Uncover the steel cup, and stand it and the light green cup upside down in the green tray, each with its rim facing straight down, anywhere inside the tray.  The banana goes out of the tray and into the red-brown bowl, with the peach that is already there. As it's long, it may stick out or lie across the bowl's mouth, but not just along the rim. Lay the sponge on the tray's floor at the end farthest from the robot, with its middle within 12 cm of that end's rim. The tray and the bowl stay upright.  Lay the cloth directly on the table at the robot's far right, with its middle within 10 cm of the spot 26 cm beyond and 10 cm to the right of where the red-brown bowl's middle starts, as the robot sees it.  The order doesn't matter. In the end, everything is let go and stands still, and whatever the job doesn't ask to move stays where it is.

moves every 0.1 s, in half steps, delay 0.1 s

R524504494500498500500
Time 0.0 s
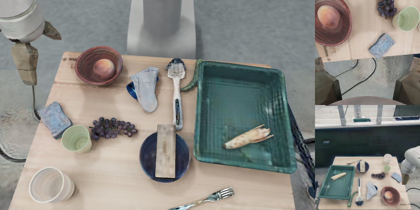C563 R427619342501599490514510598159e418519437

R547508488502496500500
R584514477502490502491
R606518473502488502491
R622520468502486500488
R622522468502484502492
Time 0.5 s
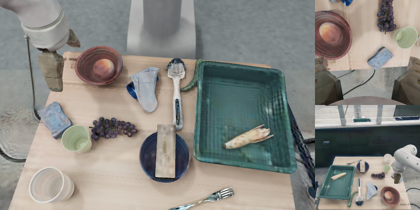C563 R447623337501600492509508599148e422520427

R624524467502484502489
R628524469502486500493
R626524469504486500490
R624524469504484502492
R626524469502486502489
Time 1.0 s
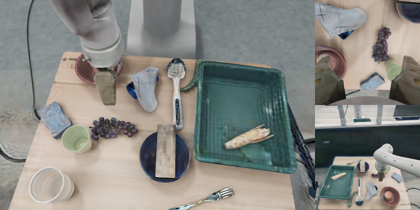C563 R476629329501600494497506600132e431523407

R628524469502486502493
R626522469502486500490
R626524469502486500492
R624524471502486502489
R624524471504486502493
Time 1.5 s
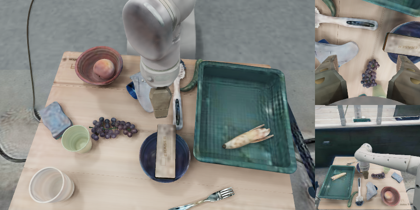C563 R504633322501600495487505599118e444528389

R624524471504486502489
R624526469502486500492
R624526471502486500489
R622526472502488502493
R624526471502486502490
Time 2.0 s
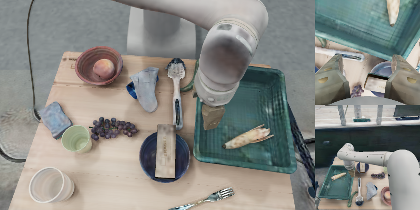C563 R537639313500600498475502597100e467537369

R624528473502486502493
R616526474502488502490
R614526476502488500493
R589520480502490500493e590516474
R565516486502492502500e575508484
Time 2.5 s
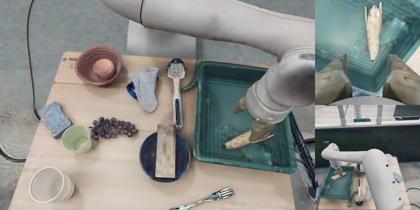C563 R563644307501600499466501594087e488545359

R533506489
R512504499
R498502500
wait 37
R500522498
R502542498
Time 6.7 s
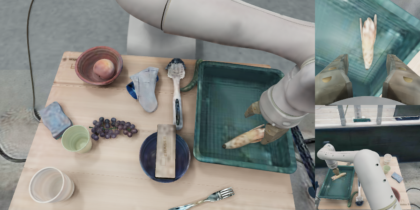C563 R569646306500600500464500593085e496547356

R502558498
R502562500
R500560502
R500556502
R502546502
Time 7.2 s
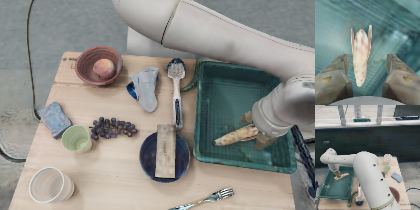C563 R569660305500600500464500593085e498553354

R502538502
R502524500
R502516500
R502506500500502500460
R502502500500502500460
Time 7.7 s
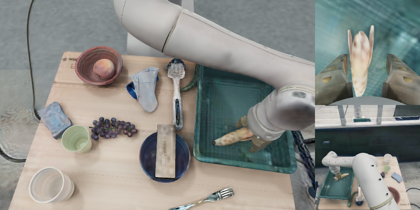C563 R569666305499600500464500593078e498557353

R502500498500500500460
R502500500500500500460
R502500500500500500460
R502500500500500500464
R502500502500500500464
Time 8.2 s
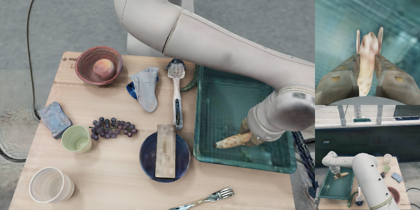C563 R569666305499600500464500593036e498556353

R502500502500500500464
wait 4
R498474502
R498448502
R484412505500494496490
R469392515500488496490
R450388520500488496490
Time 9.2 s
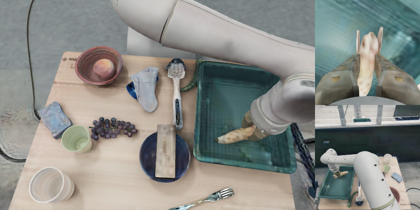C563 R566652308500600501460499592036e493549357

R442396525500486496490
R419420537500486496490
R404438546500486496490
R390460553500486496490e399440565
R386474556500486496490e399446569
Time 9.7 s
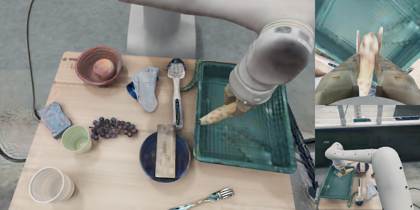C563 R549636318503600503448499586036e475535367

R382486556500486498490
R384492556502488498490
R384494558502488498490
R385494560500488496490
R385494560500488496490
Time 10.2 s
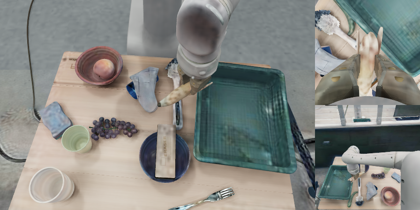C563 R521634333504600505437499577036e452525385

R383496560502488498490
R383496560502490498490
R385496560502490498490
R385496560500488498490
R387496560500488498490
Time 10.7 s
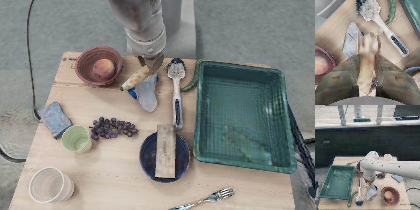C563 R492634349506600507427499568036e434520407

R385496562502490498490
R385498562502490498490
R385502562502490498490
R385506562502488498490
R391520559502490498490
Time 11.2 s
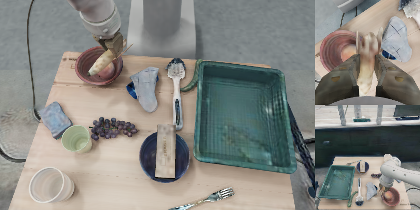C563 R465634365507599510418500557036e423517430

R398532557502492498490
R423538543502492500490
R446538531502494500490
R475522514
R490508505
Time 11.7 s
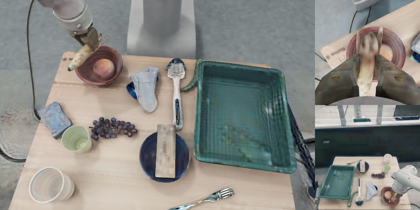C563 R446641375507599512414500550036e418518442

hold
hold
R498510498
R498520498
R500528502
R500530502
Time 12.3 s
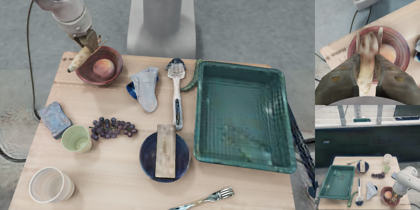C563 R445645376507599512414500550036e417520441

R500526500
R500522500
R500514500
R500510500
R500504500500500500519
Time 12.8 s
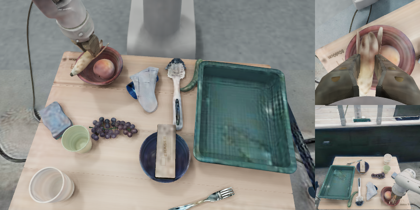C563 R445649376507599512414500550036e415522439

R500502500500500500519
R500502500500500500517
hold
hold
hold
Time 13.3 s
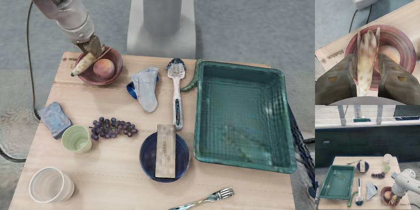C563 R445650376507599512414500550054e415522439

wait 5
R500474500
R500448498
R488442477496490502507
R479452460496478502507
R469472438496466502515
R461488423494458501511
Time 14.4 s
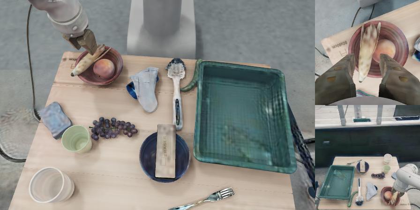C563 R442640371504599512408499540063e417519440

R461498419494454501518
R459498419496454500513
R461498417496452500518
R461502417494454501512
R461506419494454501516
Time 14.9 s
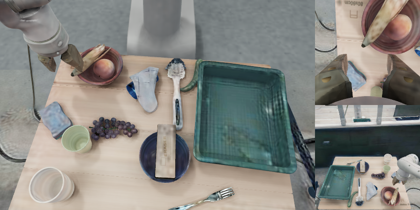C563 R430639348499600507400500492092e417526427

R459508421496454498511
R464516425496454498513
R464524425496454498508
R468540434496456496506
R473552444496458496500
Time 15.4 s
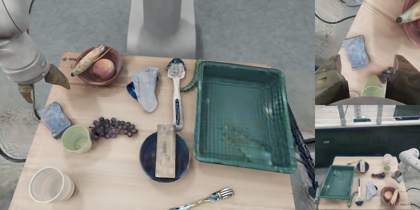C563 R420643329499600501413500450110e416534417

R481548461498466498500
R488538471498476498500
R493520483498488498500
R496508496
hold
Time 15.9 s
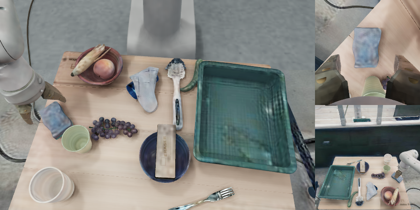C563 R417651323500600500424500435111e415542411

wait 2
R500520498
R500542498
R500558500
R502562502
R502556502
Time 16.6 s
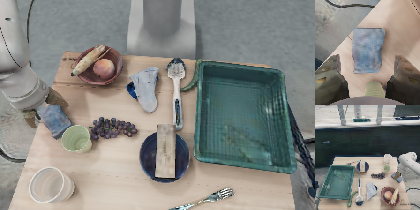C563 R417659322500600499424499435111e414545409

R502546502
R502530502
R502520500
R500508500502500500460
R500504500502500500460
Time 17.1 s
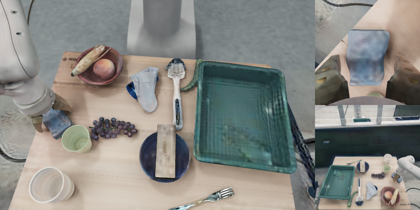C563 R417668322500600500424500435099e413550407

R500500500500500500460
R502500500500500500460
R502500500500500500460
R500498500500500500460
R500498500500500500460
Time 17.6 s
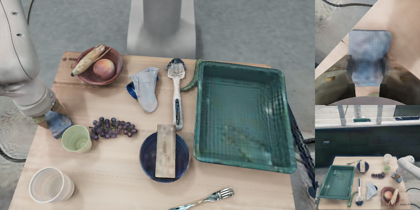C563 R417668322500600500424500434065e413550406

R500500500500500500460
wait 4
R502474500
R504448500
R514412497500494500490
R524392496500490500490
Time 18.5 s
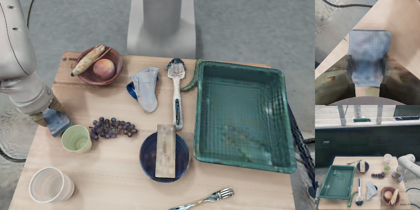C563 R418662323500600500425500434065e414547408

R533378491498488500490
R540374493498488500490
R557382489498486500490
R571394488498486500490
R595418486500484500490
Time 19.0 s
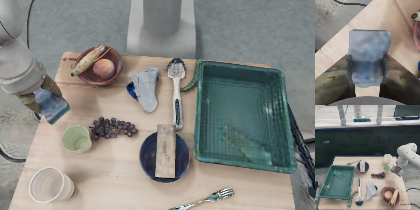C563 R429631321500600500433500426065e420532411

R609436485500484500490
R625460483500484498490
R629474485500484498490
R629490487500486500490
R631494485500486500490e550482454
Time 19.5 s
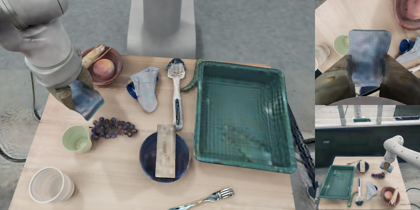C563 R458622318500600500442500418065e430525405

R631496485500484500490e554484451
R629496485500486500490
R629498485500486500490
R631498485500486500490
R633500487500486500490
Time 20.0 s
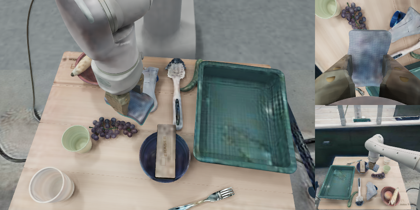C563 R486622314500600500451500413065e441524394

R631500487500486500490
R633498487500484500490
R633500487500484500490e580500445
R633502487502486500490e586502445
R631500485500486500490
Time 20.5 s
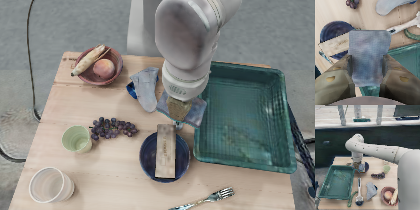C563 R518622310500600500462500408065e457525380

R630514489500486500490
R626528489500486500490
R614552490502484500490
R604568491502484500490
R580594495502486500490e571544456
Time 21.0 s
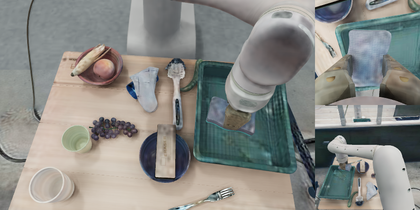C563 R551631307500600499475500403064e478533366

R562610497500486500490e561550459
R540618499500486502490
R536620503502488502490
R524600502502492502490
R514580503
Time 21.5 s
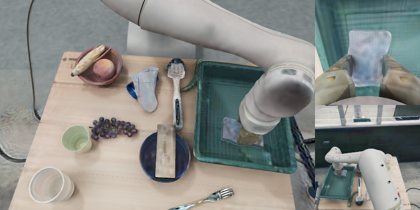C563 R561655305500600499484499401064e490545358

R506556501
R502542502
R502520500500500500517
R500506498500500500517
R500500498500500500514
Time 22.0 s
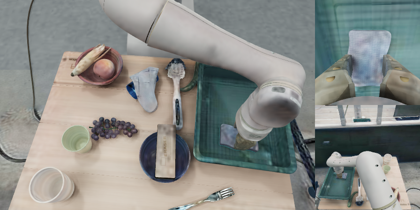C563 R562666306500600500486500401072e493551355

hold
hold
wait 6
R500474500
R500450500
R490418497500498502500
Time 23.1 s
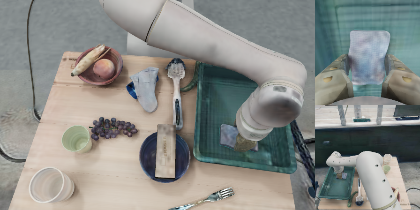C563 R562662306499600500486500401080e492548356

R476402498501496508500
R451402494499494514500
R433412494500490518500
R407436496502490520507
R389456495500490522507
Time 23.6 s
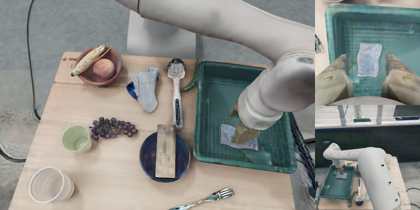C563 R549642306486599501494500400082e489537361

R375476496500490524509e470454525
R375482494500490522506e474454526
R375488494498490522509
R375494496498492522507
R371496497498492522510
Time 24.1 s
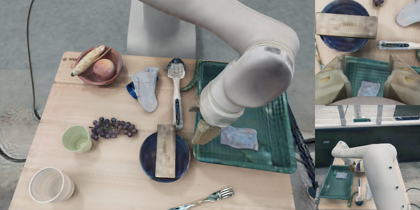C563 R521638305468595499503500400095e482529366

R371496497498490522507
R373496499498490522509e478468524
R373496499498492522506e482468524
R375494496496490522509
R377498498496490520507
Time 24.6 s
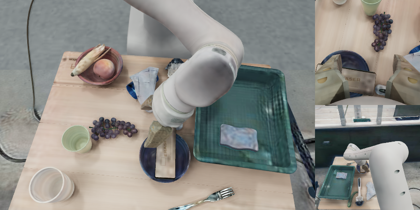C563 R489638304450587493513500401109e475523371

R372500501496490520509
R373502499496490522506
R380512500496492520506e483494509
R388522501496492520500e484500503
R414524501497494516500
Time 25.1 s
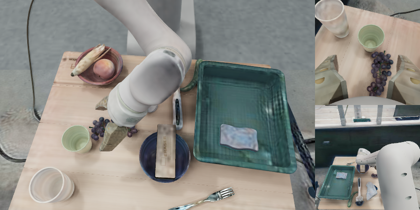C563 R459639303436575485522499403120e468521375

R442528505499496510500
R470516503
R488508503
R496502500
hold
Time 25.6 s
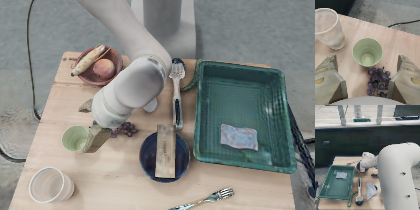C563 R449643303432571482525500403121e466523374

hold
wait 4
R490518497
R479538494
R469550495
R467552493
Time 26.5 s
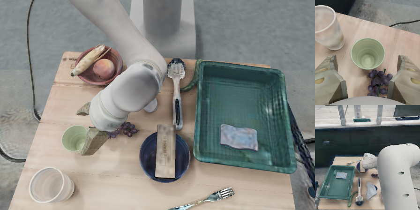C563 R446648302432571482525499403121e466526372

R469544495
R473538494
R482524496
R488516497
R496506498500500500460
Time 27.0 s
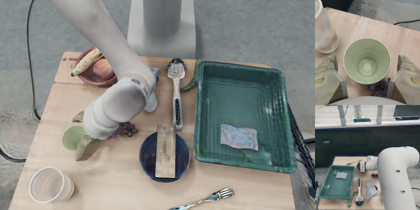C563 R440657301432571482525500403121e464532369

R500502498500500500460
R500500498500500500460
R500500500500500500460
R502500500500500500460
R502500500500500500460
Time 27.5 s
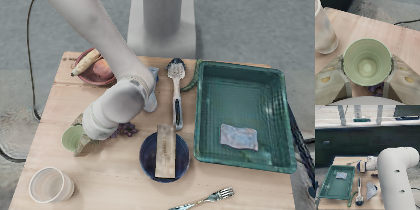C563 R439658301432571482525500403091e464532369

R502500500
R502500500
R502500500
R502500500
R500500500
R492478495
R485456489
R497420492501504490490
R514402503504506480490
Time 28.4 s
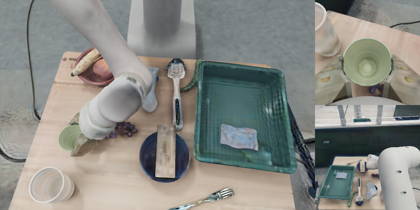C563 R439651301433573484525501403091e462528373

R535386505502506476490
R545384508502506474490
R567402514503506470490
R582418521503506470490
R599444528503504470490
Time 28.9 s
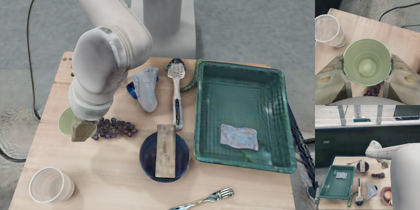C563 R453627305453588491520501402091e458514386

R609460531503504470490
R615478534504506472490
R617486532504506472490
R617494536504504472490
R617496536504504474490
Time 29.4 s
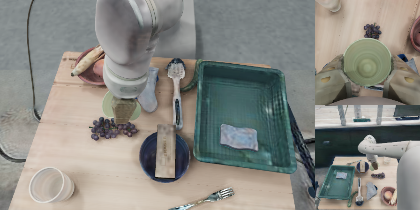C563 R483622314477597497514500401091e457510391

R617496536504504474490
R617498536502504472490e494506502
R618498538502504472490e494510501
R616500540504504474490
R618500538504504474490
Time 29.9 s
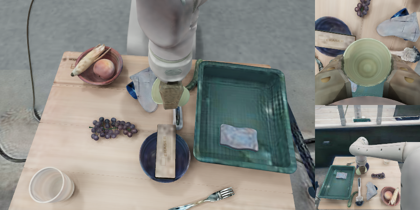C563 R510622322499600499510499400091e457511392

R620500538504504472490
R618510538504504472490
R616518540503504470490
R608538539503504468490
R599552536501504468490
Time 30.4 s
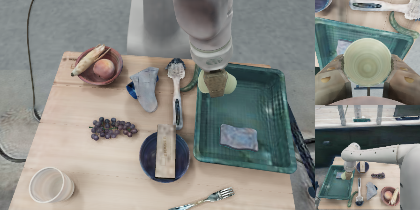C563 R540624331525597501505499400091e458514388

R577580530502504472490
R560596525504504472490e482576453
R544610522504506474490e476590450
R536614519504506474490
R523600516504502480490
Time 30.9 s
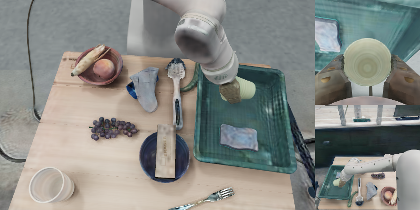C563 R558645336550587499500498400090e456529379

R513584513503502488490
R502560506
R500542504
R502520500500500500517
R502506500500500500517
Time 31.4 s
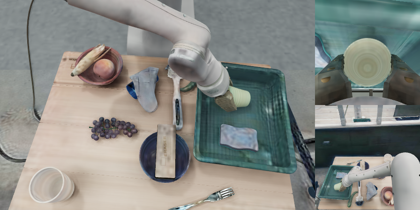C563 R561662338557582499499500400092e455541372

R500500500500500500514
hold
hold
hold
hold
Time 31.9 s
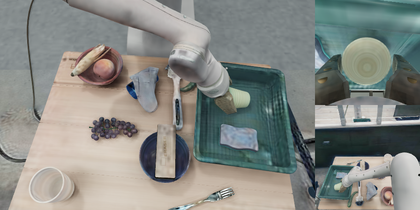C563 R561662338557582499499500400105e456541371

hold
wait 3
R502500500499500516500
R502502500501500532500
R512496499499496538500
R512498497499498538500
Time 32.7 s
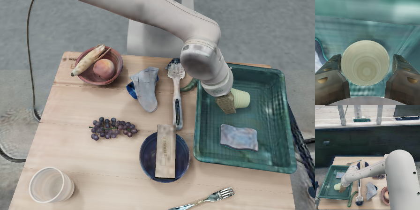C563 R560663339543590500498501400105e464537370

R514496495497498536500
R514498497497496536500
R512498497499498538500
R514498499499498536500
R514498501499498536496
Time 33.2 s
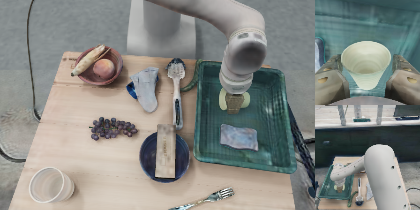C563 R560663338510600500499500400105e486530365

R512500501499498538500
R514500501499498536500
R512502501501500536500
R512502501501500538500
R512504501499498538500
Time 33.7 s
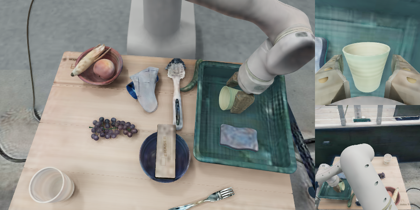C563 R560662338475597500499500400102e509532362

R512504503499498538500
R510504503501500538500
R512506503501500538495
R510506501499498538495
R510506501499498538500e620532522
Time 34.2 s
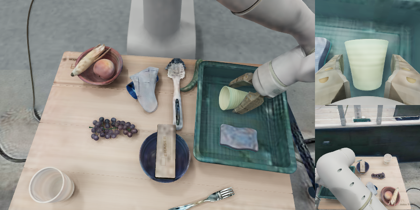C563 R561662338443582500499500400099e533540361

R510506503501500538500e625532530
R510502499498498522460
R506504499499498506460
R498500498500500500460
R500500498500500500460
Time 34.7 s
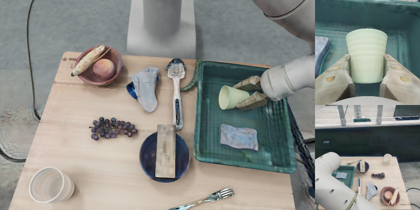C563 R563663339428570500499500400063e552545365

R500500498500500500460
R500500498500500500460
R500500498500500500460
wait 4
R504490500499504488490
R508478499498508476490
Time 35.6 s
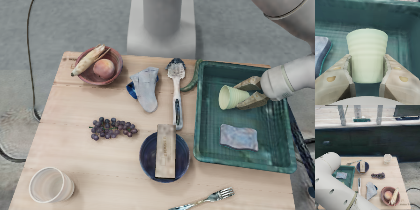C563 R563663338429571501499500400063e551544365

R508474497498508476490e463442509
R508480499500508474490e461442511
R512486497497508468490
R510486497497512462490
R510488499497512462490
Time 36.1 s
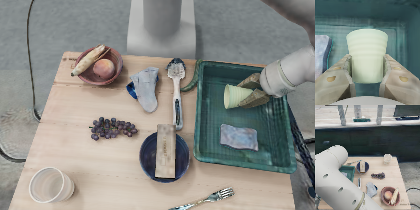C563 R566659338453588504490500400063e536532366

R510488497495512464490
R510488497495510464490
R510488497495510464490
R508488497493512464490
R508490499493512464490
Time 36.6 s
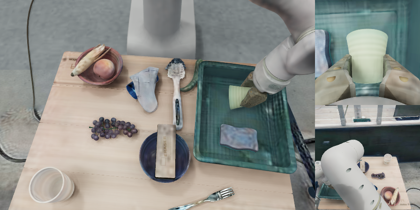C563 R569657337481598503482500402062e518525366

R508490499493510464490
R508492499491510465490
R508492499491512465490
R508494499491512467490
R508496497491510467490
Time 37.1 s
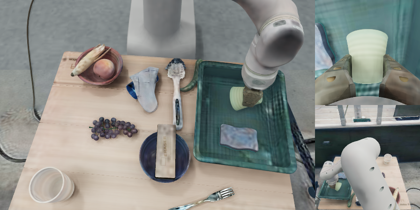C563 R572656336513599495471499404062e501520369

R508496501489510467490
R506496501489512467490
R508498503489510467490e448510504
R508500501487508467490e435528495
R508504503487508467490
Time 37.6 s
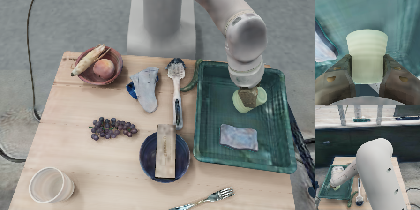C563 R576655334541589482462499408062e488521371

R506506505489510467490
R501506508496508480490
R501506506496508480490
R512498501488508473490
R502506504494508480490
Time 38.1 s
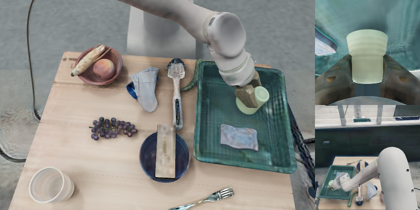C563 R578655334559574469456498410062e469536368

R502508504496508482490
R510502499490508477490
R504512504494506480490
R500514504499504488490
R504508502497504492490
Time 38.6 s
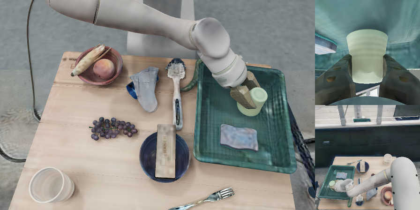C563 R579657333568562461451499413062e454557368

R504508502497504492490
R506506503499502494490
R504502502502502496525
R504496502500500498525
R502496502500500498521
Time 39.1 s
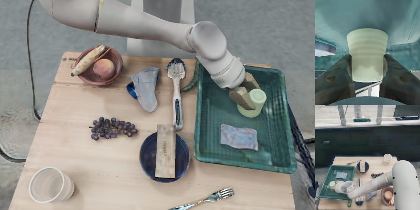C563 R579658333570558458449500414081e451564368

R502498502500500500505
R502498502
R504498504
R504498504
R504498504
R504498504
R504498504
R502500504
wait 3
R496474504
R489450507
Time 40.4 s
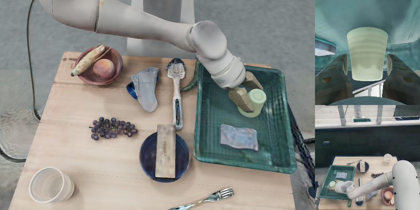C563 R579658334570558459449500414086e451562369

R476424506
R468412507500502502500
R444424501505512512500
R424440498510522519500
R397460495514528525500
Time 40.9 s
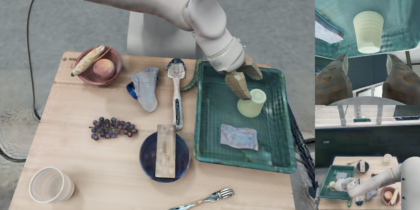C563 R568641337562566457442502419086e449539380

R381474494518530527500
R373484491520532528506
R373488491520532528506
R377490494522532524506
R377492494524532522500
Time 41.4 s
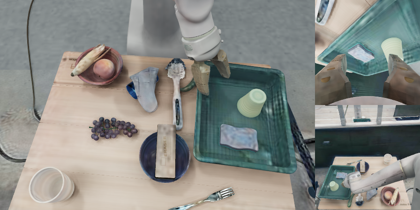C563 R537639337532586461421501439092e450516395

R377494492526532522505
R379496492528534520500
R381506494529534516500
R383512496531534513500
R393532497531532511500
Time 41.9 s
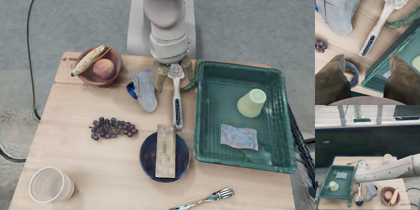C563 R509639337509597479408500462097e448510401

R405546496531530509500
R430550500525524506500e481544465
R452546498518518504500e483542469
R476528500510510501500
R492510499
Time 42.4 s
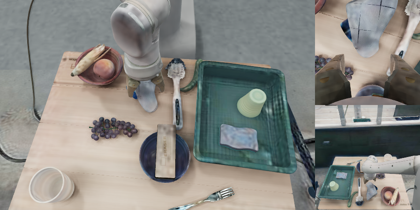C563 R491650337500600500402500482097e445518395

hold
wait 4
R498520498
R498540498
R500556500
R502560504
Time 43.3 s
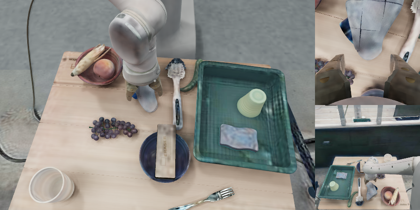C563 R490654336500600499401500483097e444521392

R502558504
R500554504
R502546504
R500538504
R502524504
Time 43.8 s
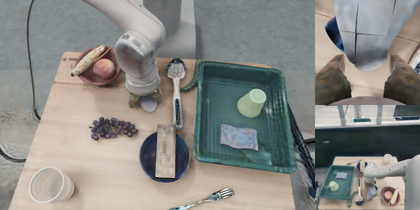C563 R490667336500600500401500483097e445528386

R500516502
R502508502500500500460
R502504502500500500460
R502502500500500500460
R500502500500500500460
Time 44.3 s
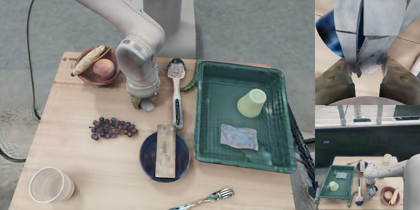C563 R490669337500600500401500483055e445529384

R500502500500500502460
R498504504500500502460
R498504504500498502460
R498504504500498500460
R498506504502498500460
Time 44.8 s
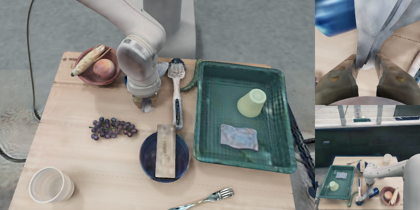C563 R491669336500600499401500483042e445529384

R498506504
R496506504
R496506504
R496506504
R496508504
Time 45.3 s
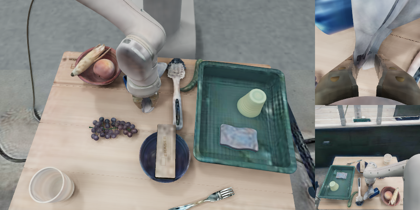C563 R491669336501600499402500483041e445529385

R496508504
R496508504
R496508504
R497508506
R497508506
R496506504
R496506504
R496508504
R496484504
R496462504
R496440504500500502464
R500426502498500502477
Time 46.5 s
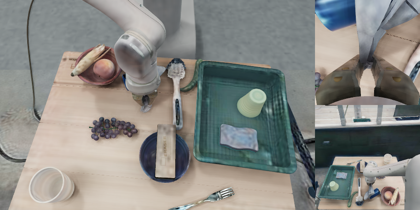C563 R490664337500600500401500483023e445526387

R498416496498500500479
R492410495498500500480
R479406486498500500480
R470404480
R470424482
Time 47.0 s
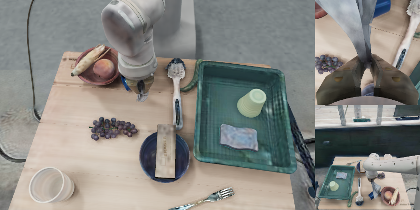C563 R487640335500600501402500482019e443516398

R475444486
R485472493
R494490497
hold
hold
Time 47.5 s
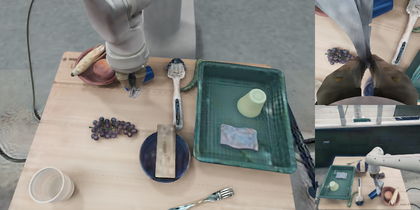C563 R484633333500600500402500483018e442512403

R481490488
R464480473500496500490
R438478451500492500490
R421480438500492500490
R408490432500492500490
R404496428500492500490
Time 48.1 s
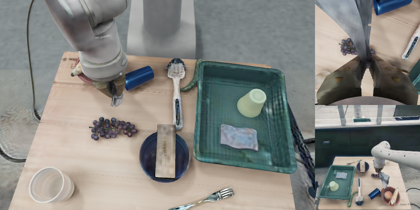C563 R470628323500600499403500475017e440515402

R404506428500492500490
R404514428500490500490
R410534433502490500490
R416550437502490500490
R435578447502490500490
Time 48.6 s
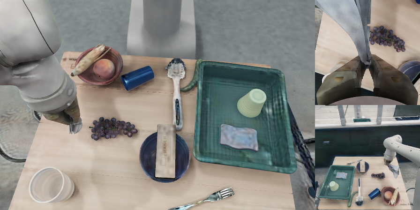C563 R445630304500600499406499465017e436526394

R448598458502490500490
R465606471502490500490
R474602480500494500490
R489590489
R498578498
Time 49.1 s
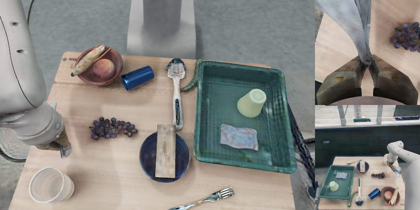C563 R434655295500600499409500458017e434543384

R502558500
R502546500
R502524498500500500537
R502510498500500500537
R502502498500500500529
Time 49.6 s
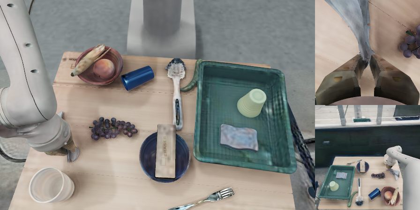C563 R434663296500600499409500458043e434548381

R504502498500500502510
R504502498
R504502500e496508500
Re494508502
R504504500
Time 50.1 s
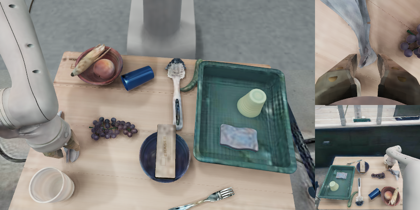C563 R434663295499600500409499458053e434549381

hold
hold
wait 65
R500474500
R500448500
R504420504498502498500
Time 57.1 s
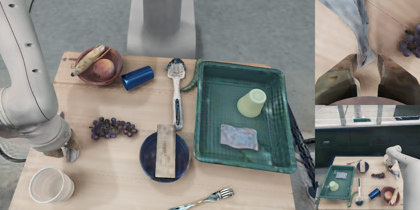C563 R434661296499600500409499458053e433547382

R507408509496506496500
R520414526488522495500
R534424543481534494500
R543444563480538496506
R546458568478540496506
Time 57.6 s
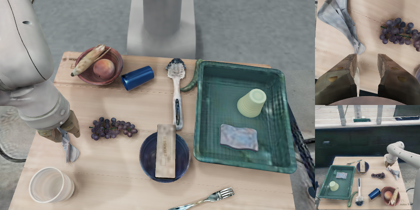C563 R441643302502600490403500477054e431532395

R553474576476538498510
R553478578476540500507
R557484579478538502511
R559488577476538504508
R561492579476538506512
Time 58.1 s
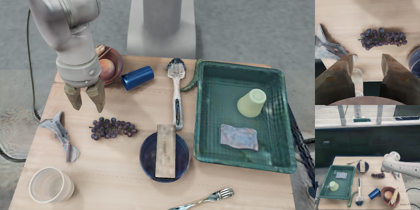C563 R456639322493594468402500521071e432515413

R565494581478536506509
R567494581479536510512
R567496579481536512508
R569502576481534512511
R569506574481534514508
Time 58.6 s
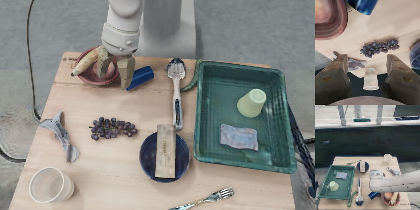C563 R469638340473586457416500554087e440510412

R571516574483536515510
R572522572485536513506
R566540567489532515505
R557554559491530515500e620576357
R544554546497524512500e621556387
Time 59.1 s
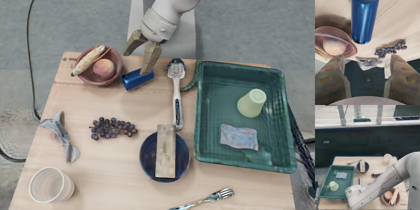C563 R484644360444573461445502584099e457523385

R530540528499514512500
R513520513499508506500
R505510508e523506486
Re512494499
hold
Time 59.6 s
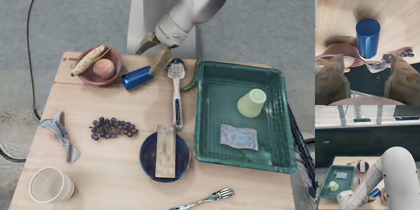C563 R488649363438570464451500587099e471530372

hold
hold
hold
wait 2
R496522496
R491542493
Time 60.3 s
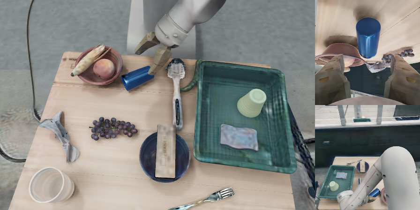C563 R487650363438569464451501587099e474531370

R488556495e547518468
R488560495e560514469
R489548491
R489542493
R492530497e547504484
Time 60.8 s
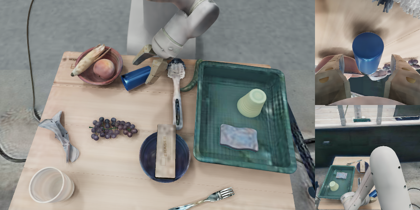C563 R485662361438570464451501587099e481535365

R498518498e557488489
R503502494500498502460
R502500498500498502460
R500500500500500500460
R500500500500500500460
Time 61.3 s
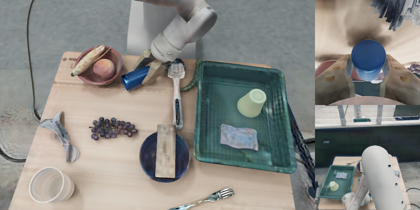C563 R484665361437570465451500587065e488534363

R500500500500500500460
R500500500500500500460
R500500500500500500460
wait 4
R513482491
R527464482500500498490
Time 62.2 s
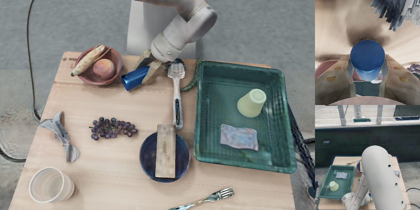C563 R484664361437570465451499587062e485530367

R538426477507500483490e468396571
R539402481515500469490e422362617
R532376471515502463490
R530374475517504458490
R542384470516506456490
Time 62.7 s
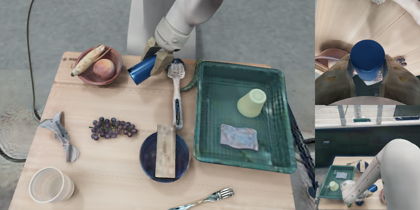C563 R495642358458588478449497586062e471509387

R547396468517506458490
R563420463519504458490
R575438458521504458490
R588462454522504456490
R598478452522504456490
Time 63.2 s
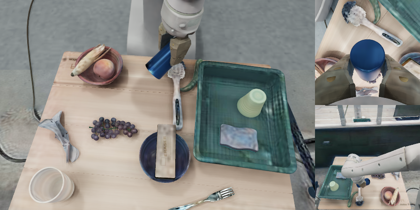C563 R511624350490599495449499586062e458502403

R604494449525502458490
R610504447525502460490
R606520451525502460490
R605530455525500458490e501598414
R593548460525500458490e497612416
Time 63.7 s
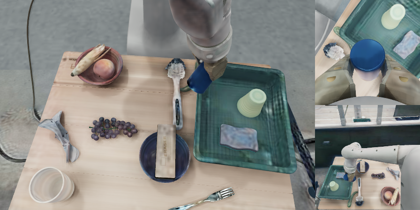C563 R538623337528595516450500587062e457518387

R584562467527502460490
R566584472525502462490
R554598479523500462490
R537584489520502470490
R525566492514502479490
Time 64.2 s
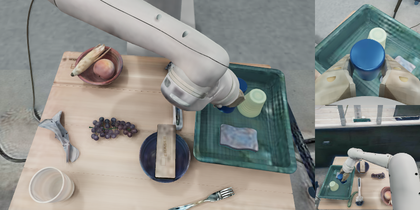C563 R556642330559573534450500587062e456546369

R514532495507502489490
R506512499
R504498498
R504496498
R502498500
R502498500
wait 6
R502508500
R502518500
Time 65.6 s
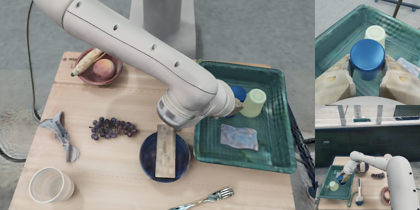C563 R558646329563569536451500587062e456556366

R500526500
R498528500
R498526498
R500522498
R500516498
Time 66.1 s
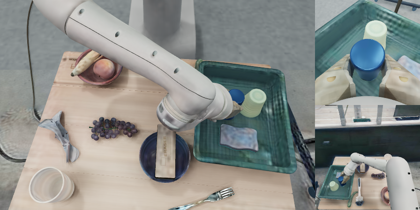C563 R558651329563569536451499587062e456558365

R498512500
R498508498500498500525
R498506498500498500525
R498504500500500500521
R498504502500500500505
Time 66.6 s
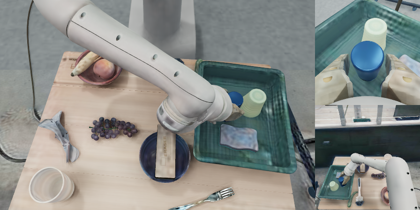C563 R558652329563568536451500587085e456559364

R498504502
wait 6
R494480497
R490456495
R485432489
R485422487
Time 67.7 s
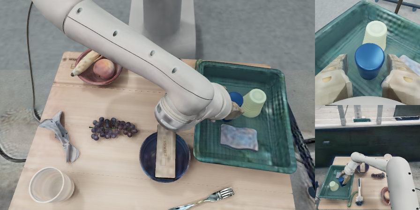C563 R557648329563568537450499587085e456557366

R479410484498500500514
R474400480498500500514
R470394476498502500529
R468396477498502500522
R472416480498500500522
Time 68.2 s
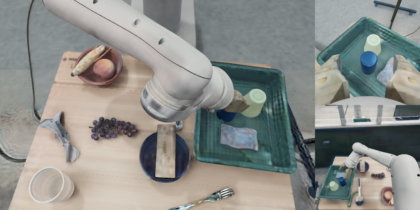C563 R550622325563569537450499587118e453546371

R481438484498500500512
R489468491500500500506
R496488496
hold
hold
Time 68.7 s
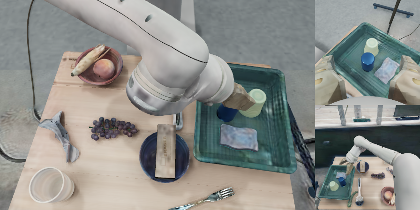C563 R547615323563569536450500587129e453541373

hold
hold
hold
hold
hold
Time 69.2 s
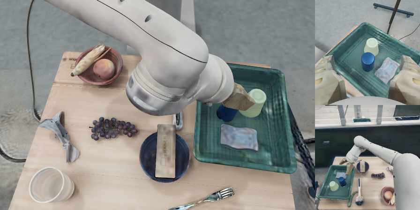C563 R547615323563569536450500587129e453541373

hold
hold
hold
hold
hold
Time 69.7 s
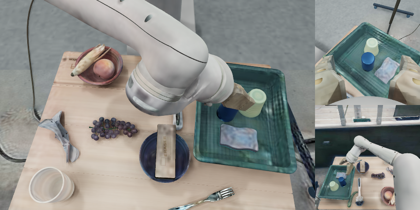C563 R547615323563569536450500587129e453541373

done
